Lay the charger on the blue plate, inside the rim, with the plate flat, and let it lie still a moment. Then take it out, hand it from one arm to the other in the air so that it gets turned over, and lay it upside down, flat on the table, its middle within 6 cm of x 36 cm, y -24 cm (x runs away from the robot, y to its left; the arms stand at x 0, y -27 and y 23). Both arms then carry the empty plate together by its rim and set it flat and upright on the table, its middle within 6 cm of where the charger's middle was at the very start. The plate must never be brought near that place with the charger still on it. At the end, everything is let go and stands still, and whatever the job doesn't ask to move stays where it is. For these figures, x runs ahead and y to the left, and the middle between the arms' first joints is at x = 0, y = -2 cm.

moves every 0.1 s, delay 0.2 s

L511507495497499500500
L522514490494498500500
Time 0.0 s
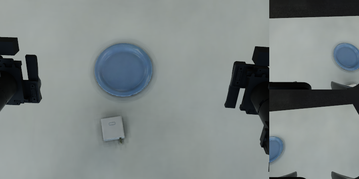C571 R563675310503567575600501495074 L437679315505568573600499494074

L531521485491496499500
L532527480488493499500
L530532479487491500500
L518529485489492501500
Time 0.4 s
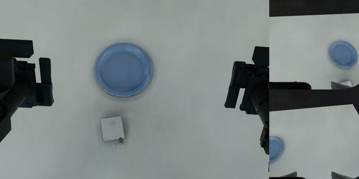C571 R563675310503567575600501495074 L446681312507571570600498493074

L517533485488491501500
L520537482486491502500
L528540478484492501500
L518534483487493501500
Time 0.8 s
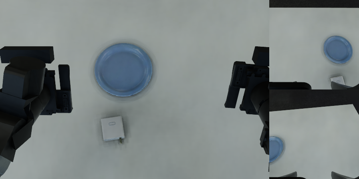C571 R563675310503567575600501495074 L455685307504576565600497497074

L518532484488492501500
L522533482488492502500
L530537478486493502500
L520529484489493502500
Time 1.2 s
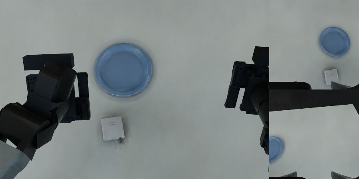C571 R563675310503567575600501495074 L464692302502582557600497501074

L519526485490492502500
L522525485490492502500
L531528483488493501500
L522521488491494501500
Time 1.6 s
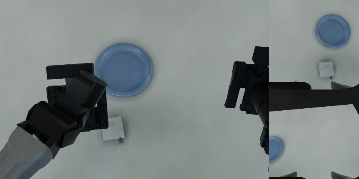C571 R563675310503567575600501495074 L471698297499587549600498505074

L522522489492493500500
L524524488492494500500
L526528487491494501500
L521525488491495501500
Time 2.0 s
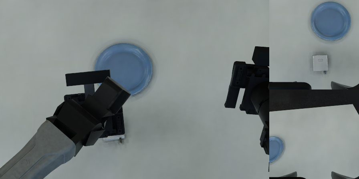C571 R563675310503567575600501495074 L479704293497591542600499509074

L511523494494496501500
L505521499496497500500
L502522500496498500500
L499525498495499502500
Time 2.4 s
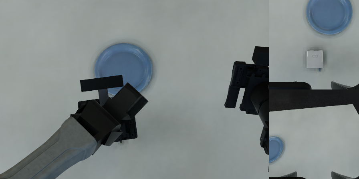C571 R563675310503567575600501495074 L486710292496592538599499513074

L496526494494499503500
L494527493494500503500
L494525493494500503500
L493525494494500503500
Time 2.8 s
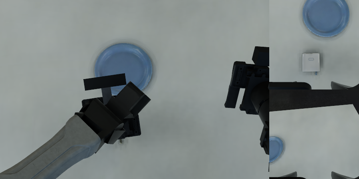C571 R563675310503567575600501495074 L487713294497592539599498513074

L493525494494499503500
L492523493494500503500
L492520492494500503500
L493518491494500503500
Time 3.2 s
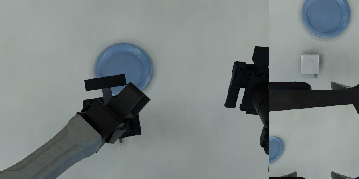C571 R563675310503567575600501495074 L488715294497592539599497513074

L493517491494500503500
L493517492494500503500
L493517491494500503500
L494514493495500503500
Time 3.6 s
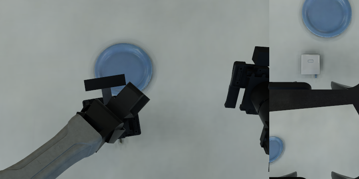C571 R563675310503567575600501495074 L487717294497593538599498514074

L497508496497501502500
L499502498
hold
hold
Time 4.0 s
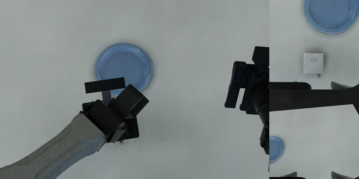C571 R563675310503567575600501495074 L486720293495594534599501514074

hold
L498514503
L497525506
L497526505
L497523504
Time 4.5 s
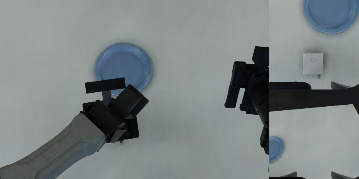C571 R563675310503567575600501495074 L486723294495594535599500514074

L500517506
L500516507
L499514505
L499511504
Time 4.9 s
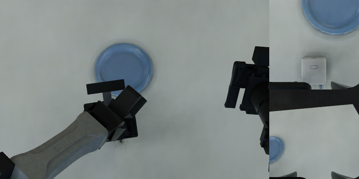C571 R563675310503567575600501495074 L485731295494594534599501513074

L500509504
L500508504
L500509504
L500509504
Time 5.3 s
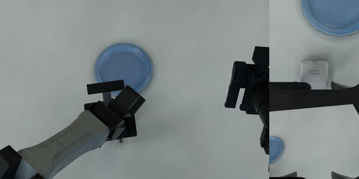C571 R563675310503567575600501495074 L485734296494594534599501513074

L501507503
L501504502
L501501502
L501500502
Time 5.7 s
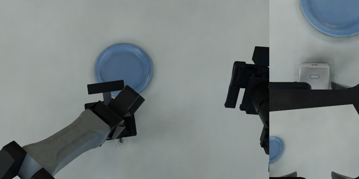C571 R563675310503567575600501495074 L484737297494594533599502513074

L501500502
L502500502
hold
hold
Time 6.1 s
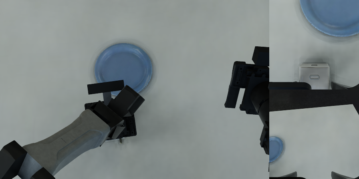C571 R563675310503567575600501495074 L484737297494594533599502513074

hold
L501500501500500500460
L500500501500500500460
L501500501500500500460
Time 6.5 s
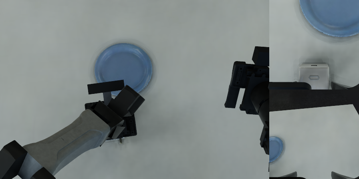C571 R563675310503567575600501495074 L485737297494594533599501513059

L501500501500500500460
L501500501500500500460
L501500501500500500460
L501485501
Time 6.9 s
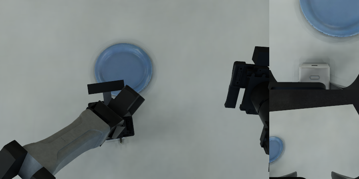C571 R563675310503567575600501495074 L485737297494594533599502513057

L501471501
L503455515502504499490
L509440533505509496490
L511448547507514495490
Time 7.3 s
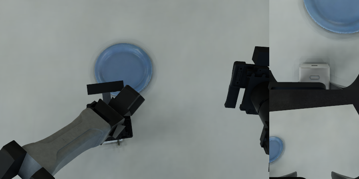C571 R563675310503567575600501495074 L483735295491595529599506513057

L509465551506517495490
L504484542502519499490
L502495538499520501490
L503495538499521501490
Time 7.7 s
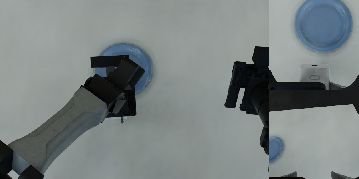C571 R563675310503567575600501495074 L487722312500594535600500500057

L505491540501521499490
L505489542502521499490
L504489542501521500490
L504490541501521500490
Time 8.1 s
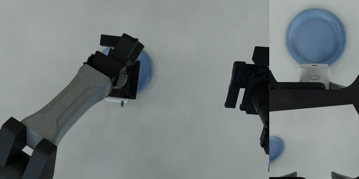C571 R563675310503567575600501495074 L488723325505594532598501482057

L504499540502520499490
L504505537502519499490
L504509532501517499490
L503505521501513500490
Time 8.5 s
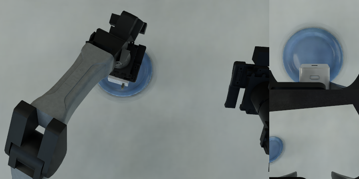C571 R563675310503567575600501495074 L489725339511594531593501464057

L502505512502509499490
L502504506502505499490
L502505506502503499490
L500510502
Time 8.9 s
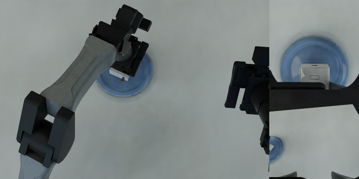C571 R563675310503567575600501495074 L490729344515594530589500455057

L499512500
L498511499
L498510499
L498509499
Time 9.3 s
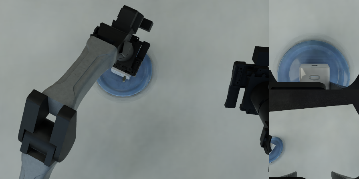C571 R563675310503567575600501495074 L491733345515594530589500454056

L498509499
L498507499
L498504499
L498501499
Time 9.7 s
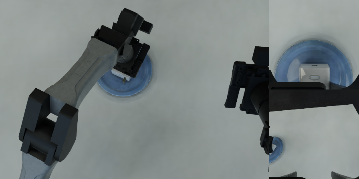C571 R563675310503567575600501495074 L491735345515594530589500454056

hold
hold
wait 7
L499499499500500500519
L499499499500500500519
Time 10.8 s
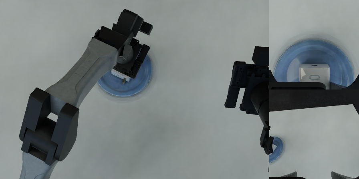C571 R563675310503567575600501495074 L491736345515594530588500453056

L499499499500500500518
L501496502
L503495502
L503495502
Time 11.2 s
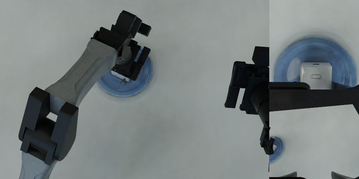C571 R563675310503567575600501495074 L489737344514595528589500454075

L503480502
L503466501
L499450493
L497440489505501498500
L498450491505501498500
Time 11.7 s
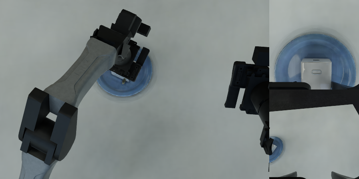C571 R563675310503567575600501495074 L488733342513596525589500454075

L499470494503500498500
L499493496
L499504494
L500504494
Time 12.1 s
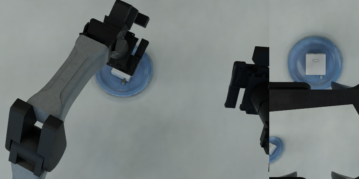C571 R563675310503567575600501495074 L488719341516593532589500453075

L500504494
L500503496
L500502497
hold
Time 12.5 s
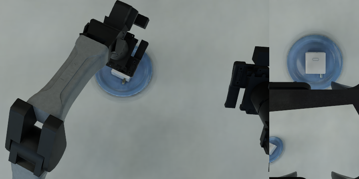C571 R563675310503566575600501495074 L488720340516594530588500453075

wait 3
L504513504
L507523507500501500500
L507526509
L505532507
L505531506
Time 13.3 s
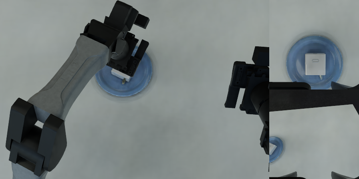C571 R563675310503566575600501495074 L488722342516594531588500453075

L505526507
L504523505
L504520505
L504519505
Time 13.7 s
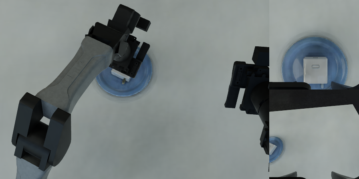C571 R563675310503566575600501495074 L489729343516594530588500453075

L504519504
L504519505
L504518505
L504516505
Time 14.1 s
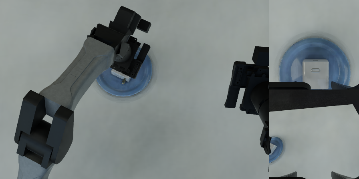C571 R563675310503566575600501495074 L490732344516594530588500453075

L504513504
L504510504
L504508504
L504508504
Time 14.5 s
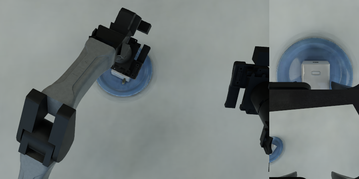C571 R563675310503566575600501495074 L490734344515594529588500453075

L503506503
L503502503
L503498503
L503497503
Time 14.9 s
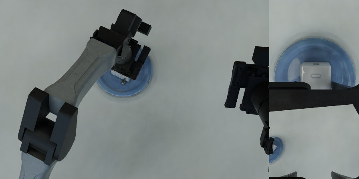C571 R563675310503566575600501495074 L490736344515595529588500453075

L502497502
L501498501
L500498501
hold
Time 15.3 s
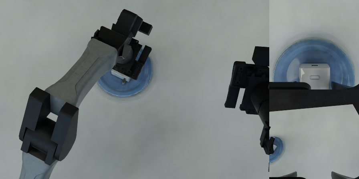C571 R563675310503566575600501495074 L491736345516594529588500453075

hold
hold
L500499500500500500460
L500499500500500500460
L500500500500500501460
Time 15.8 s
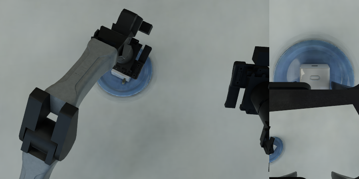C571 R563675310503566575600501495074 L491736345516594529588500453067

L499500500500500501460
L500499500500500500460
L499500500500500501460
R494503500499499504500 L499485500
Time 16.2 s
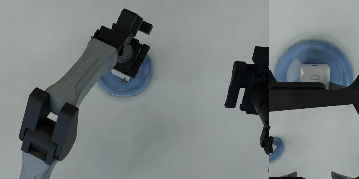C571 R563675310503566575600501495074 L491736345516594530588500453056

R488506499498498509500 L499471500
R481509499496496514500 L501459500501499497490
R476512498495495517500 L502453500502498493490
R477514498494495518500 L501454497501498491490
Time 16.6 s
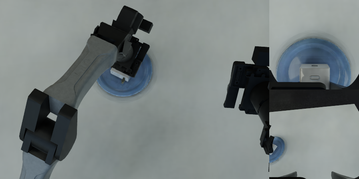C571 R561675310498566575600506497074 L491730344515595528588500453056

R475518498492495521500 L502455494500496484490
R473522497491495523500 L503454493501495477490
R470525496490494526500 L500457490499493473490
R468527495489494527500 L498464485497493472490
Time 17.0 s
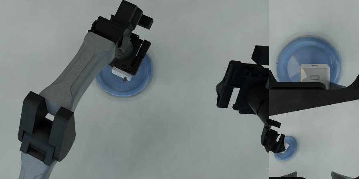C571 R554676310484566574598521502074 L492725342522595524588492454056

R468527494488493528500 L501471481495493472490
R468526493487493528500 L503474478493494471490
R469525492487493528500 L505472478493495471490
R469524491487493528500 L505469479494495470490
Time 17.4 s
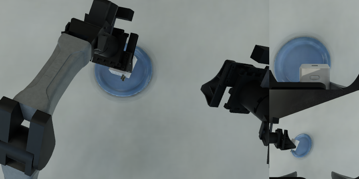C571 R546680311464562569590544508074 L491719339543587524587468461056

R469523490487493528500 L504467479494494470490
R470522490486493528500 L504467478494494470490
R470522489485493528500 L503467477493495470490
R470522488485493528500 L503468477493495470490
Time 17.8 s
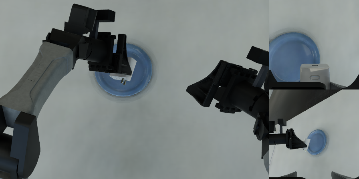C571 R535684312441552562573567513074 L491716335565572522575441470056

R470522487484492528500 L503468476492496470490
R469522485483492528500 L502468475491496471490
R469522484482492528500 L501467474490496471490
R467522482480491528500 L500467473490496471490
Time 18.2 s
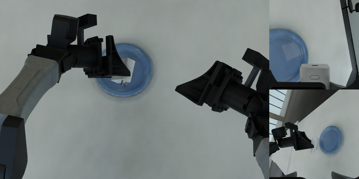C571 R529687313428538558555582516074 L492713332580556524560424477056

R466523481478490528500 L499467472489496471490
R467524481476490527500 L498469471487496471490
R467525482474489527500 L498470469485497471490
R469525485473490525500 L497473469482498472490
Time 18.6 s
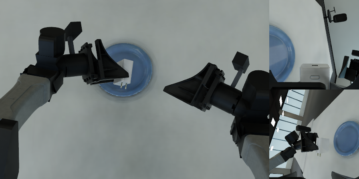C571 R518691313414514550528594521074 L493707328592528528535408480056

R479523486472492519500 L496478474481499480490
R486519494473495512500 L495486479479500486490
R491513502480497507500 L495492485484499489490
R492509507487498504500 L494494488489499491490
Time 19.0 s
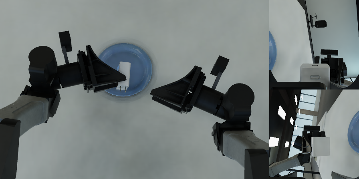C571 R511695312409501542506599511074 L494700322595510528513402488056

R493505510493498503500 L494500489488499493490
R494504510495498502500 L494504490489499495490
R494505509495499502500 L495504491491499495490
R494506508495499502500 L495503492493499496490
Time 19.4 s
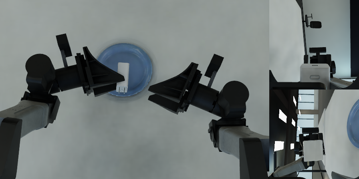C571 R509696315409501540503600504074 L494697321596503529506400493056

R493507508496499502500 L495503493492499496490
R494507508496499501500 L495504493493499496490
R495507505496499501500 L495504494494499497490
R496506503496499501500 L495505494493499498490
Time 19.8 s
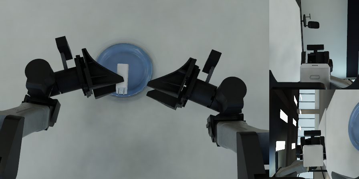C571 R508696317408500540501600503074 L494697320596500529502400494056

R496508501496499501500 L495505495495499499490
R496507501496499500500 L495504495496499499490
R497507501496499500500 L495503497
R497506501497499500500 L497501498
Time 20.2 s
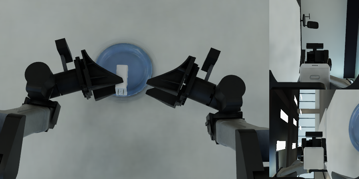C571 R508696318408499539501600503074 L493697319596500530500400498056

R498506500 L499500498
R498505499 L500500498
R499502500
hold
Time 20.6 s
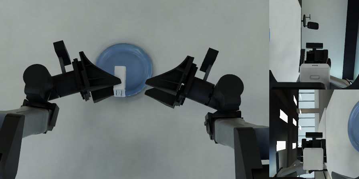C571 R507697318408500539501600501074 L492698318595500530500400500056

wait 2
R493500503
R485498506
R476497509
R474497511
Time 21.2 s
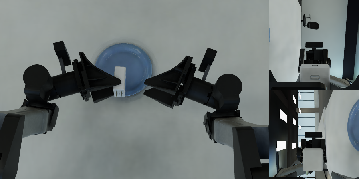C571 R505697319407500537500600500074 L492698318595500530500400500056

R477498512
R484500512500503500500
R488500511500504500500
R490500510500503500500
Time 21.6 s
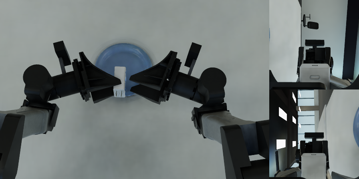C571 R497697321407500536501600500074 L492698318595500530500400500056

R490500508
R491500507
R492500507
R493500507
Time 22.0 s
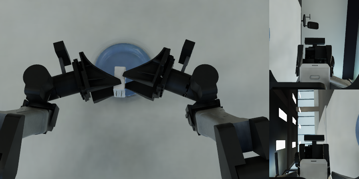C571 R494697323407500537501600500074 L492698318595500530500400500056

R493500506
R495501505
R497501504
R499501503
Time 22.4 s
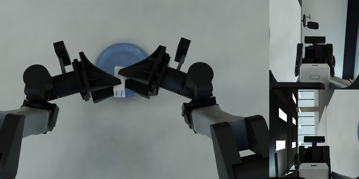C571 R491697325407500537501600501074 L492698318595500530500400500056

R500500503
R500500503
R500500502
hold
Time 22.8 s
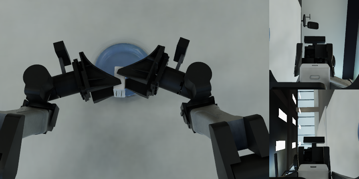C571 R491697325407501537501600500074 L492698318595500530500400500056

hold
hold
hold
R500501500500500500460
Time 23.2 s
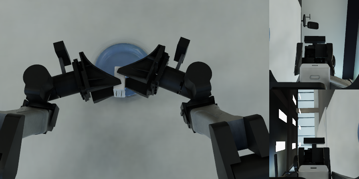C571 R491697326408501538501600500074 L492698318595500530500400500056

R500500500500500500460
R500500500500500500460
R500501500500500500460
R500501500500500500460
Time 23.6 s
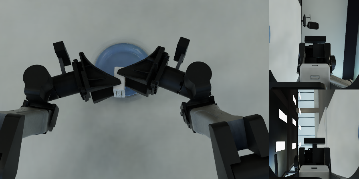C571 R490697326408500538501600500056 L492698318595500530500400500056

R500501500500500500460
hold
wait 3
L500499501501500500519
L500499501500500500519
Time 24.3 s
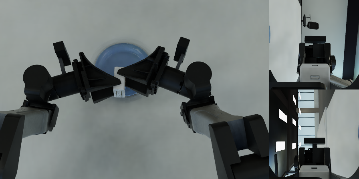C571 R490697326408500538501600500056 L492698318595500530500400500056

L500499501500500500518
R500497499
R500495499
R500495499
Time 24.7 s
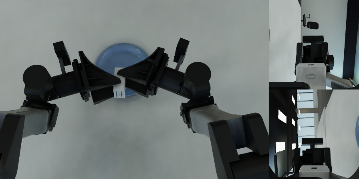C571 R490698326408501538501600499056 L492698318595500530500400500075

R500495499
R500495499
R500495499 L488499497
R500495499 L476499493
R506498499501500497490 L463504494500501503500
R512501499501501493490 L457510496499502505500
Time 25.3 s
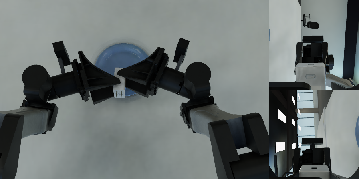C571 R490698326408501538501600499056 L490697318595500530500400500075

R515500499502500492490 L462512496502504506500
R521498499506500489490 L473516506506507509500
R528501499506500486490 L480518517509509513500
R530501499508499485490 L483519525516509515500
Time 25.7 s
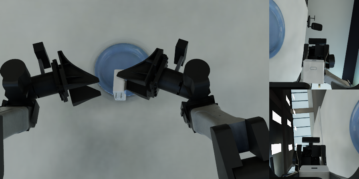C571 R492701325408512538509599492056 L477702319595509529505401515075

R529498500512498485490 L483525531524509517500
R527496502513497485490 L482537535522509517500
R526493504514497485490 L482546533517508518500
R527493506514497485490 L480550535516508519500
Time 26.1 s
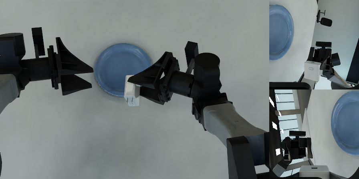C571 R500706322412530536526595485056 L473702327596521519518403514075

R528495508514497484490 L479550536513508520500
R528496509513498484490 L479549536512508520500
R530498509513498482490 L478551534509507520500
R532499509512498481490 L477552533506507520500
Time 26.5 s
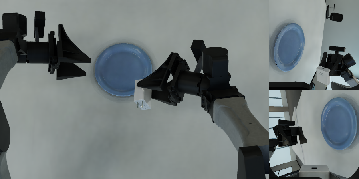C571 R506708320416542533540591487056 L469709337594532514531405506075

R528497510512498484490 L480548526503506516500
R531498510512498482490 L485541514502504512500
R534500508509499479490 L490533504501502508500
R538502508509499476490 L493526500499501505500
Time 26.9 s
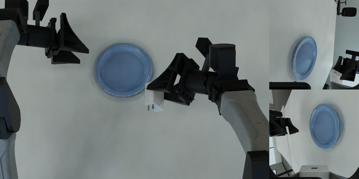C571 R514710320424556532557582490056 L465717347589545510545411497075

R541502510509499475490 L495523499497500503500
R543503509509499474490 L495522499497500502500
R544504509508499474490 L495522498496500502500
R544505508507499473490 L496520498497500502500
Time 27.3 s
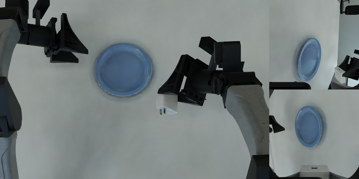C571 R524714318441575530576564492056 L464719348587547510548413494075

R545505507506499473490 L497513499
R546505506505499473490 L499505499
R547505506505499473490
R548505506504499473490
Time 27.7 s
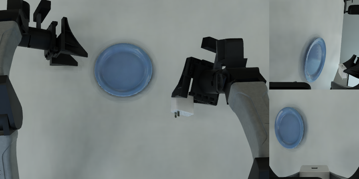C571 R535718318462587530591542494056 L462724348586550509550414496075

R549505505503499472490
R546514504503500475490
R541520503502500478490
R535526500501500482490
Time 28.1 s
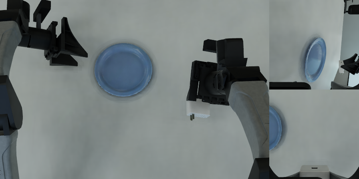C571 R547721318485594531598517496056 L462724348586550509550414496075

R527526491496500487490
R520528489495500491490
R515529491495500494490
R512532490494500496490
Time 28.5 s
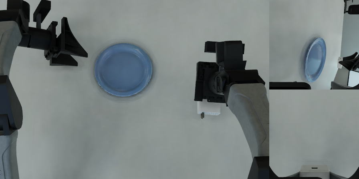C571 R553724320497593536600504497056 L462724348586550509550414496075

R510531488493500497490
R509527489494500498490
R509524490495500498490
R509523490495500498490
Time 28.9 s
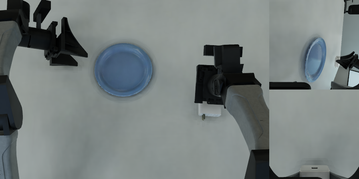C571 R554730320499594535600502497056 L462724348586550509550414496075

R509524489494500498490
R509525488494500498490
R508522489494500498490
R508518489494500499490
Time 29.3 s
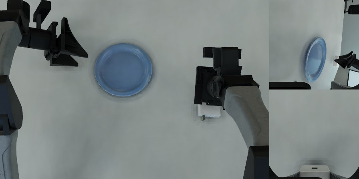C571 R554732320500593536600501497056 L462724348586550509550413496075

R508516489495500499490
R508515490495500499490
R508515489495500499490
R508514490495500499490
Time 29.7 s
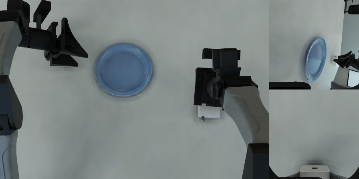C571 R554734320500594535600501497056 L462724348586550509550413496075

R507512491496500499490
R504508495
R502503497
R502503497
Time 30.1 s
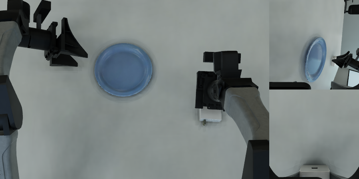C571 R555736318501595532600501497056 L462724348586550509550413496075

R502499497499500500519 L500500500500500500460
R501495497499500500519 L500499500500500500460
R501495498499500500518 L500500500500500500463
R500495499 L500500500500500500485
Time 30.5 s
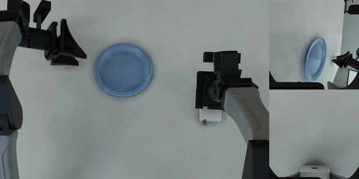C571 R556736318501595532600500497074 L462724348586550509550413496037

R499495500 L500500500500500500505
R499495501
R499480501
R499466501
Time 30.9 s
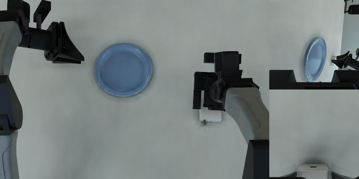C571 R556736317501595531600500497074 L462724348586550509550413496022

R492453514503500506500
R484442530507500512500
R484449531509500512500
R477465529507499517500
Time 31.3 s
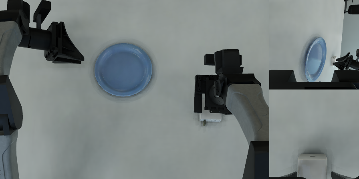C571 R556732314500598522600501497074 L462724348586550509550413496022

R471480524503498522500
R466487527501498526500
R463494526498498529500
R461496524496498530500
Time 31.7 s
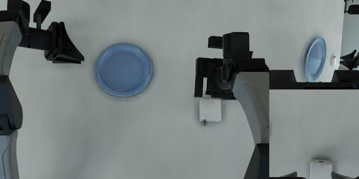C571 R552724322485595527599516499074 L462724348586550509550413496022

R461493525497499531500
R461490526498499531500
R461488525498499531500
R462488525497498531500
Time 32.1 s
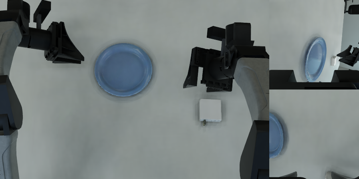C571 R542727330457587523590544499074 L462724348586550509550413496022

R463488523496498530500
R472487517497499523500
R475486515498499521500
R477485516498500519500
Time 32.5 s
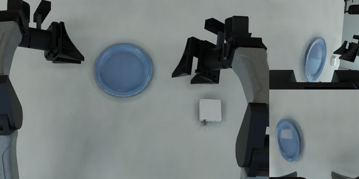C571 R533728336436574519575566499074 L462724348586550509550413496022

R478487517498500518500
R482489513498500515500
R484490512499500513500
R485489512500500512500
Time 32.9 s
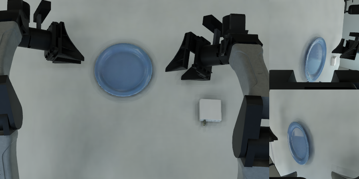C571 R528727339425564517564577497074 L462724348586550509550413496022

R485489513500500511500
R486489512500499510500
R486490512500499510500
R485491511500499510500
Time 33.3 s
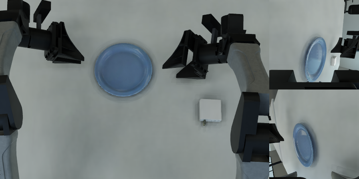C571 R526727341420558517558581497074 L462724348586550509550413496022

R487491509500499508500
R489491507500499506500
R490490506500499504500
R491490505501500503500
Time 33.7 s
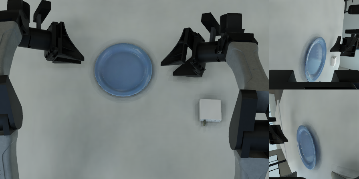C571 R524727343416552516552585497074 L462724348586550509550413496022

R492492504
R492492503
R494493502
R496494502
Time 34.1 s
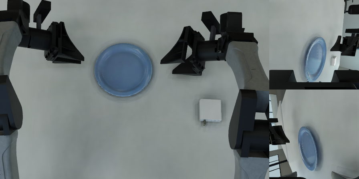C571 R524726344416551517551586497074 L462724348586550509550413496022

R497496502
R497497501
R497498501
R498498501
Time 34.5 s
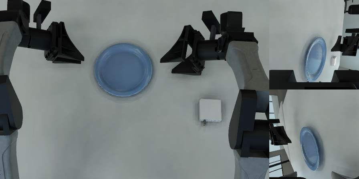C571 R523725345415550517550587496074 L462724348586550509550413496022

R499498501
hold
hold
hold
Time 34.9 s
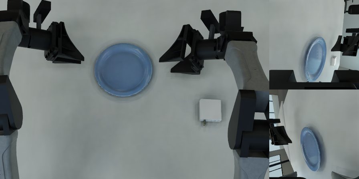C571 R523725345415550517550587497074 L462724348586550509550413496022

hold
R496504500500499500460 L504504500
R491509500500500500460 L507509500
R487515500500500500463 L510513500
R486521496496500500485 L511512500
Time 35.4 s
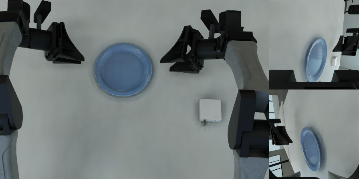C571 R522725346415549519550587500037 L462726348586550510550414496022

R489525490493500499505 L512510499
R493529490492501499500 L511508499
R497531490492501499500 L509507499
R499531489492501499500 L507507500
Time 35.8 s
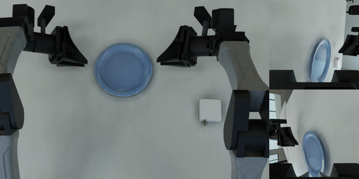C571 R517725348414548520549587504020 L465731348586549510550414496022

R499529489492501498500 L506508499
R498528489493501498500 L506508499
R497527490493501498500 L506508499
R498527490493501498500 L506506499
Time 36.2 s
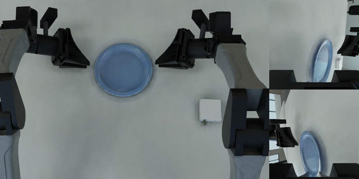C571 R517729348414548519549587503020 L465734348586549510550413496022

R500525489493501498500 L505503500
R501523490493501498500 L505501500
R502521490493501498500 L504500500
R502520490494501498500 L504500501
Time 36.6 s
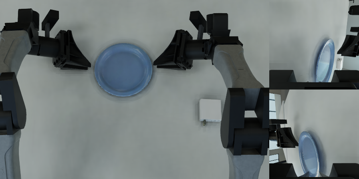C571 R516731348414548519549587502020 L466735347586549510550413497022

R502519491494501498500 L504500500
R502519491494501498500 L504500500
R501516492495501499500 L502499500
R501511494496501499500
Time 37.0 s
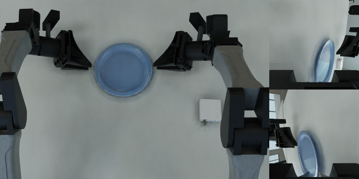C571 R516733347415549518549587500020 L467736348586549510550413496022

R501505498
hold
hold
hold
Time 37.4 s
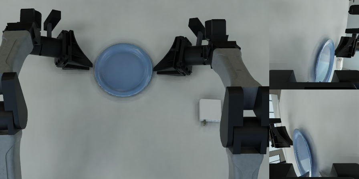C571 R516736345415550517550587497020 L467736347586549509550413496022

R496500501 L503500500
R493500501 L506500500
R490500500 L510499500
R488500499 L512497501
R489501498 L513496500
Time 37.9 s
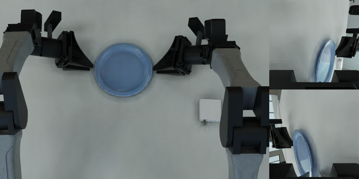C571 R515736346415550518550586497020 L468736347587549510549413498022

R489500498 L515496499
R489500497 L517496498502502502500
R489500497 L518495498502502503500
R491499497 L515495498501502503500
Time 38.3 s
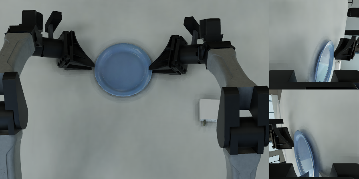C571 R512736346415550518550587497020 L469736348587547511548412499021

R492499497 L511495498501502503500
R494499497 L507495499502502503500
R495499497 L505495500502501503500
R496499497 L504495500502501503500
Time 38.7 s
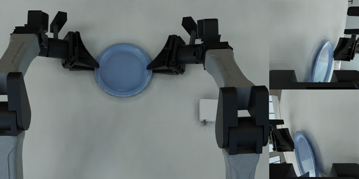C571 R511736346415550518550587496020 L472736347587547510548412499021

R496499497 L504495500502501503500
R496499497 L504495500502501503500
R496499497 L503495500502501502500
R496499498 L501495501
R496499498 L498495502
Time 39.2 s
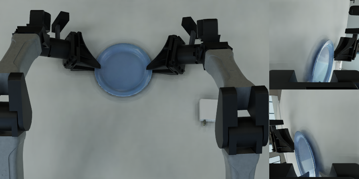C571 R511736346415550518550587496020 L474736347586550509550414498021

R496499498 L497495503
R496499498 L497495503
R496499498 L497495503
R496499498 L497495503
R497499498 L497496502
R497500498 L498496502
R496499498 L499496502
R496499498 L499496502
R497499498 L499497502
R497499498 L500497501
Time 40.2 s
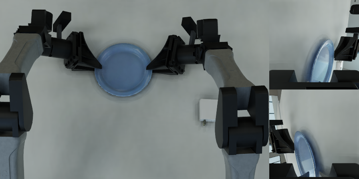C571 R511736346415550518550587496020 L474736347586550509551414498021

R497499498 L500497501
R497499498 L500497501
R497499498 L500498501
R497499498 L500498501
R497499498 L500498501
R497499498
R497499498
R497499498
R497499498
R497499498
R497499498501499500480 L500500500500500500480
R497498498501499500480 L500499500500500500480
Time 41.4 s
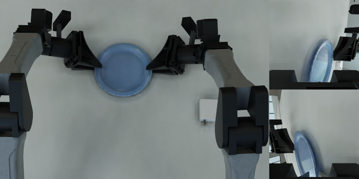C571 R511736346415550518550587496020 L474735347586550509550414497021

R499494500501499500494 L500498500500500500493
R501492503 L502497500
R502490503 L502495501
R502487503 L502493501
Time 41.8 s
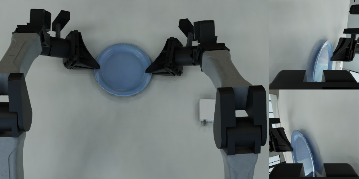C571 R509737345415550517550586495005 L473736347586550509550414497004

R502476502 L502482500
R501464502 L501470499
R500459490504500501496 L500465487
R499458480506500501496 L499464477505500499497
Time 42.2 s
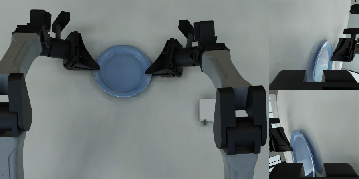C571 R509736343415551514551586492005 L473734345586551507551414500004

R499466477504500501496 L500474473503500499497
R498480471 L499488467
R497491465 L498499461
R497494464 L498503461
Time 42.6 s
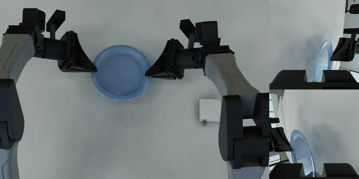C571 R508726336415550517550587497005 L472724338586551510551414496004

R497492464 L498501461
R497490464 L498499461
R497489467 L499498463
R497490466 L498499462
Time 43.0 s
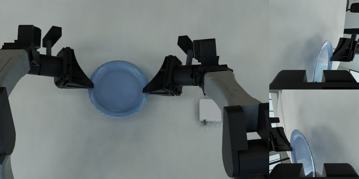C571 R506727322415550516550586496005 L470725324585551509552414498004

R497492464 L498500460
R497492466 L498501462
R497499469 L499508465
R498505473 L499514469
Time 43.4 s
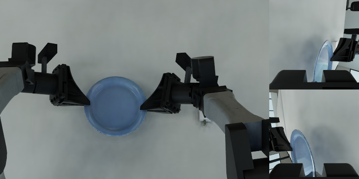C571 R504726310415550516550586496005 L468724312585551509552415498004

R498508474 L499517470
R498504482 L500513477
R499504491 L501513487
R500505499 L501513494
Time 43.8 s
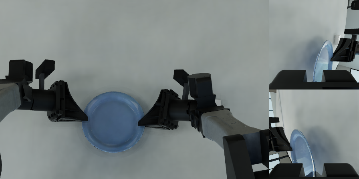C571 R503731301415551516551586496005 L467729303585551509552414498004

R500506500 L502514495
R500508498 L502516493
R500511497 L502518491496500498497
R500512496497500501496 L502520490495500498497
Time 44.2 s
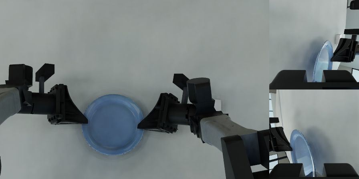C571 R503732301416550519551586499005 L467730304586551511551414493004

R500513495497500501496 L502522489494500498497
R501513495497500501496 L502522489494500498497
R501511495497499501496 L502520489495500498497
R501507496497499501496 L502517490495500498497
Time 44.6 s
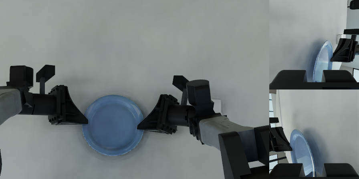C571 R503735301416550519551586499005 L467733304586551511551415492004

R501505497 L502514490495500498497
R500503497 L502513491495500498497
R500503497 L502512491495500498497
R500503497 L502512491495500498497
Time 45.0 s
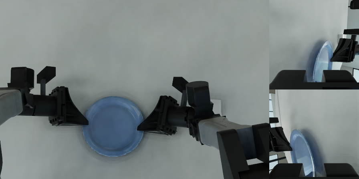C571 R503736301416550519551586499005 L467734303586551511551415493004

R500502498 L502510491495500498497
L502506493497500499497
R500498501 L501504495
R500498502 L501503496
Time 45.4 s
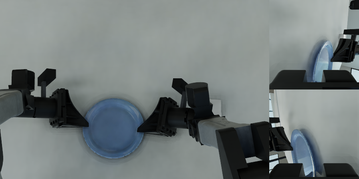C571 R503737299415550517551586497005 L467736302586549510550413495004

R501498502 L501502497
R501498502 L501502498
R501498502 L501502498
R501498502 L501502498
R500498502 L501501498
R501498502
R500498502
R500498502
R500499503
R500499503
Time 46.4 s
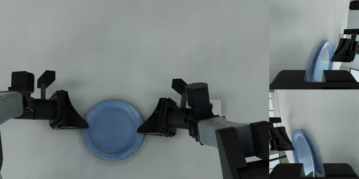C571 R503737299415550517550586497004 L467737301586550510550414496004

R500499503
R500499502
R500499502
R500499502
R500499502
R500499502
R500497502500500500519 L500499500499500500520
R500494502500500500519 L500497500500500500520
R501493502501500500517 L499496501500500500517
R504498501501502497500 L494497502
R512498501501502497500 L485496503
R519496500501502497500 L477495506503499501500
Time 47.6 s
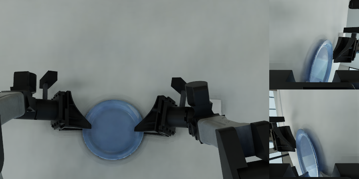C571 R502735299413547515548588497024 L468736300587549508549413497024

R528487503505505497500 L468487512508496502500
R532478505508508498500 L461480518513492502500
R528461503511512498500 L465462517516487502500
R522452498511516498500 L472445517519484503500
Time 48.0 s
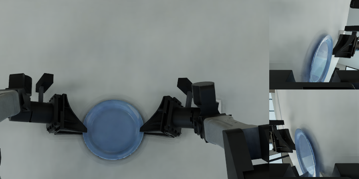C571 R507733299414549517549587495023 L464735297587549507548413503024

R513467496506512498500 L482453513514487502500
R508486498501509498500 L488472511508491500500
R507505498496506498500 L491489506502494499500
R507509496496505498500 L492493504501496500500
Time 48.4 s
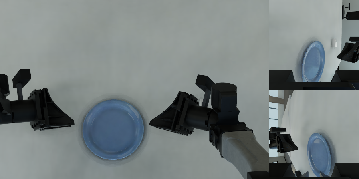C571 R512718300417545533549587503023 L458722301584548524550414495024

R506507496497505498500 L491492507503496500500
R506507496497504498500 L491492507504497500500
R505504498498503498500 L492492506504497500500
R503500501 L496493505504499500500
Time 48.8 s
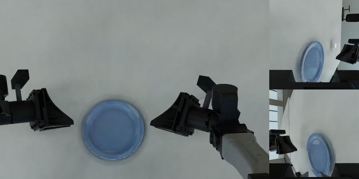C571 R513720299419547534550587499023 L457722301584548525550413498024

L498495504
L499497503
L499498503
L499499503
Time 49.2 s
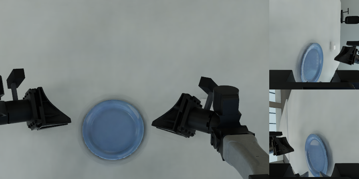C571 R514720300420548535551586498023 L456721301584547527549413497024

L499499503
L499499503
L499499502
hold
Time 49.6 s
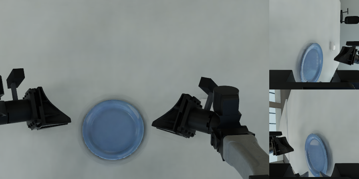C571 R514720300420548535551586498023 L456721302584547527549413497024

hold
hold
hold
hold
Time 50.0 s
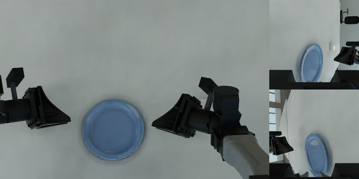C571 R514720300420548535551586498023 L456720302584547528550413497024

hold
hold
hold
hold
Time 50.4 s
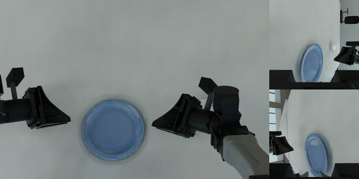C571 R514720300420548535551586498023 L456720302584547528550413496024

hold
hold
hold
hold
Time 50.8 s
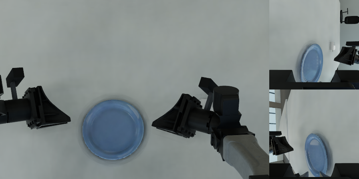C571 R514720300420548535551586498023 L456720302584547528550413496024

done
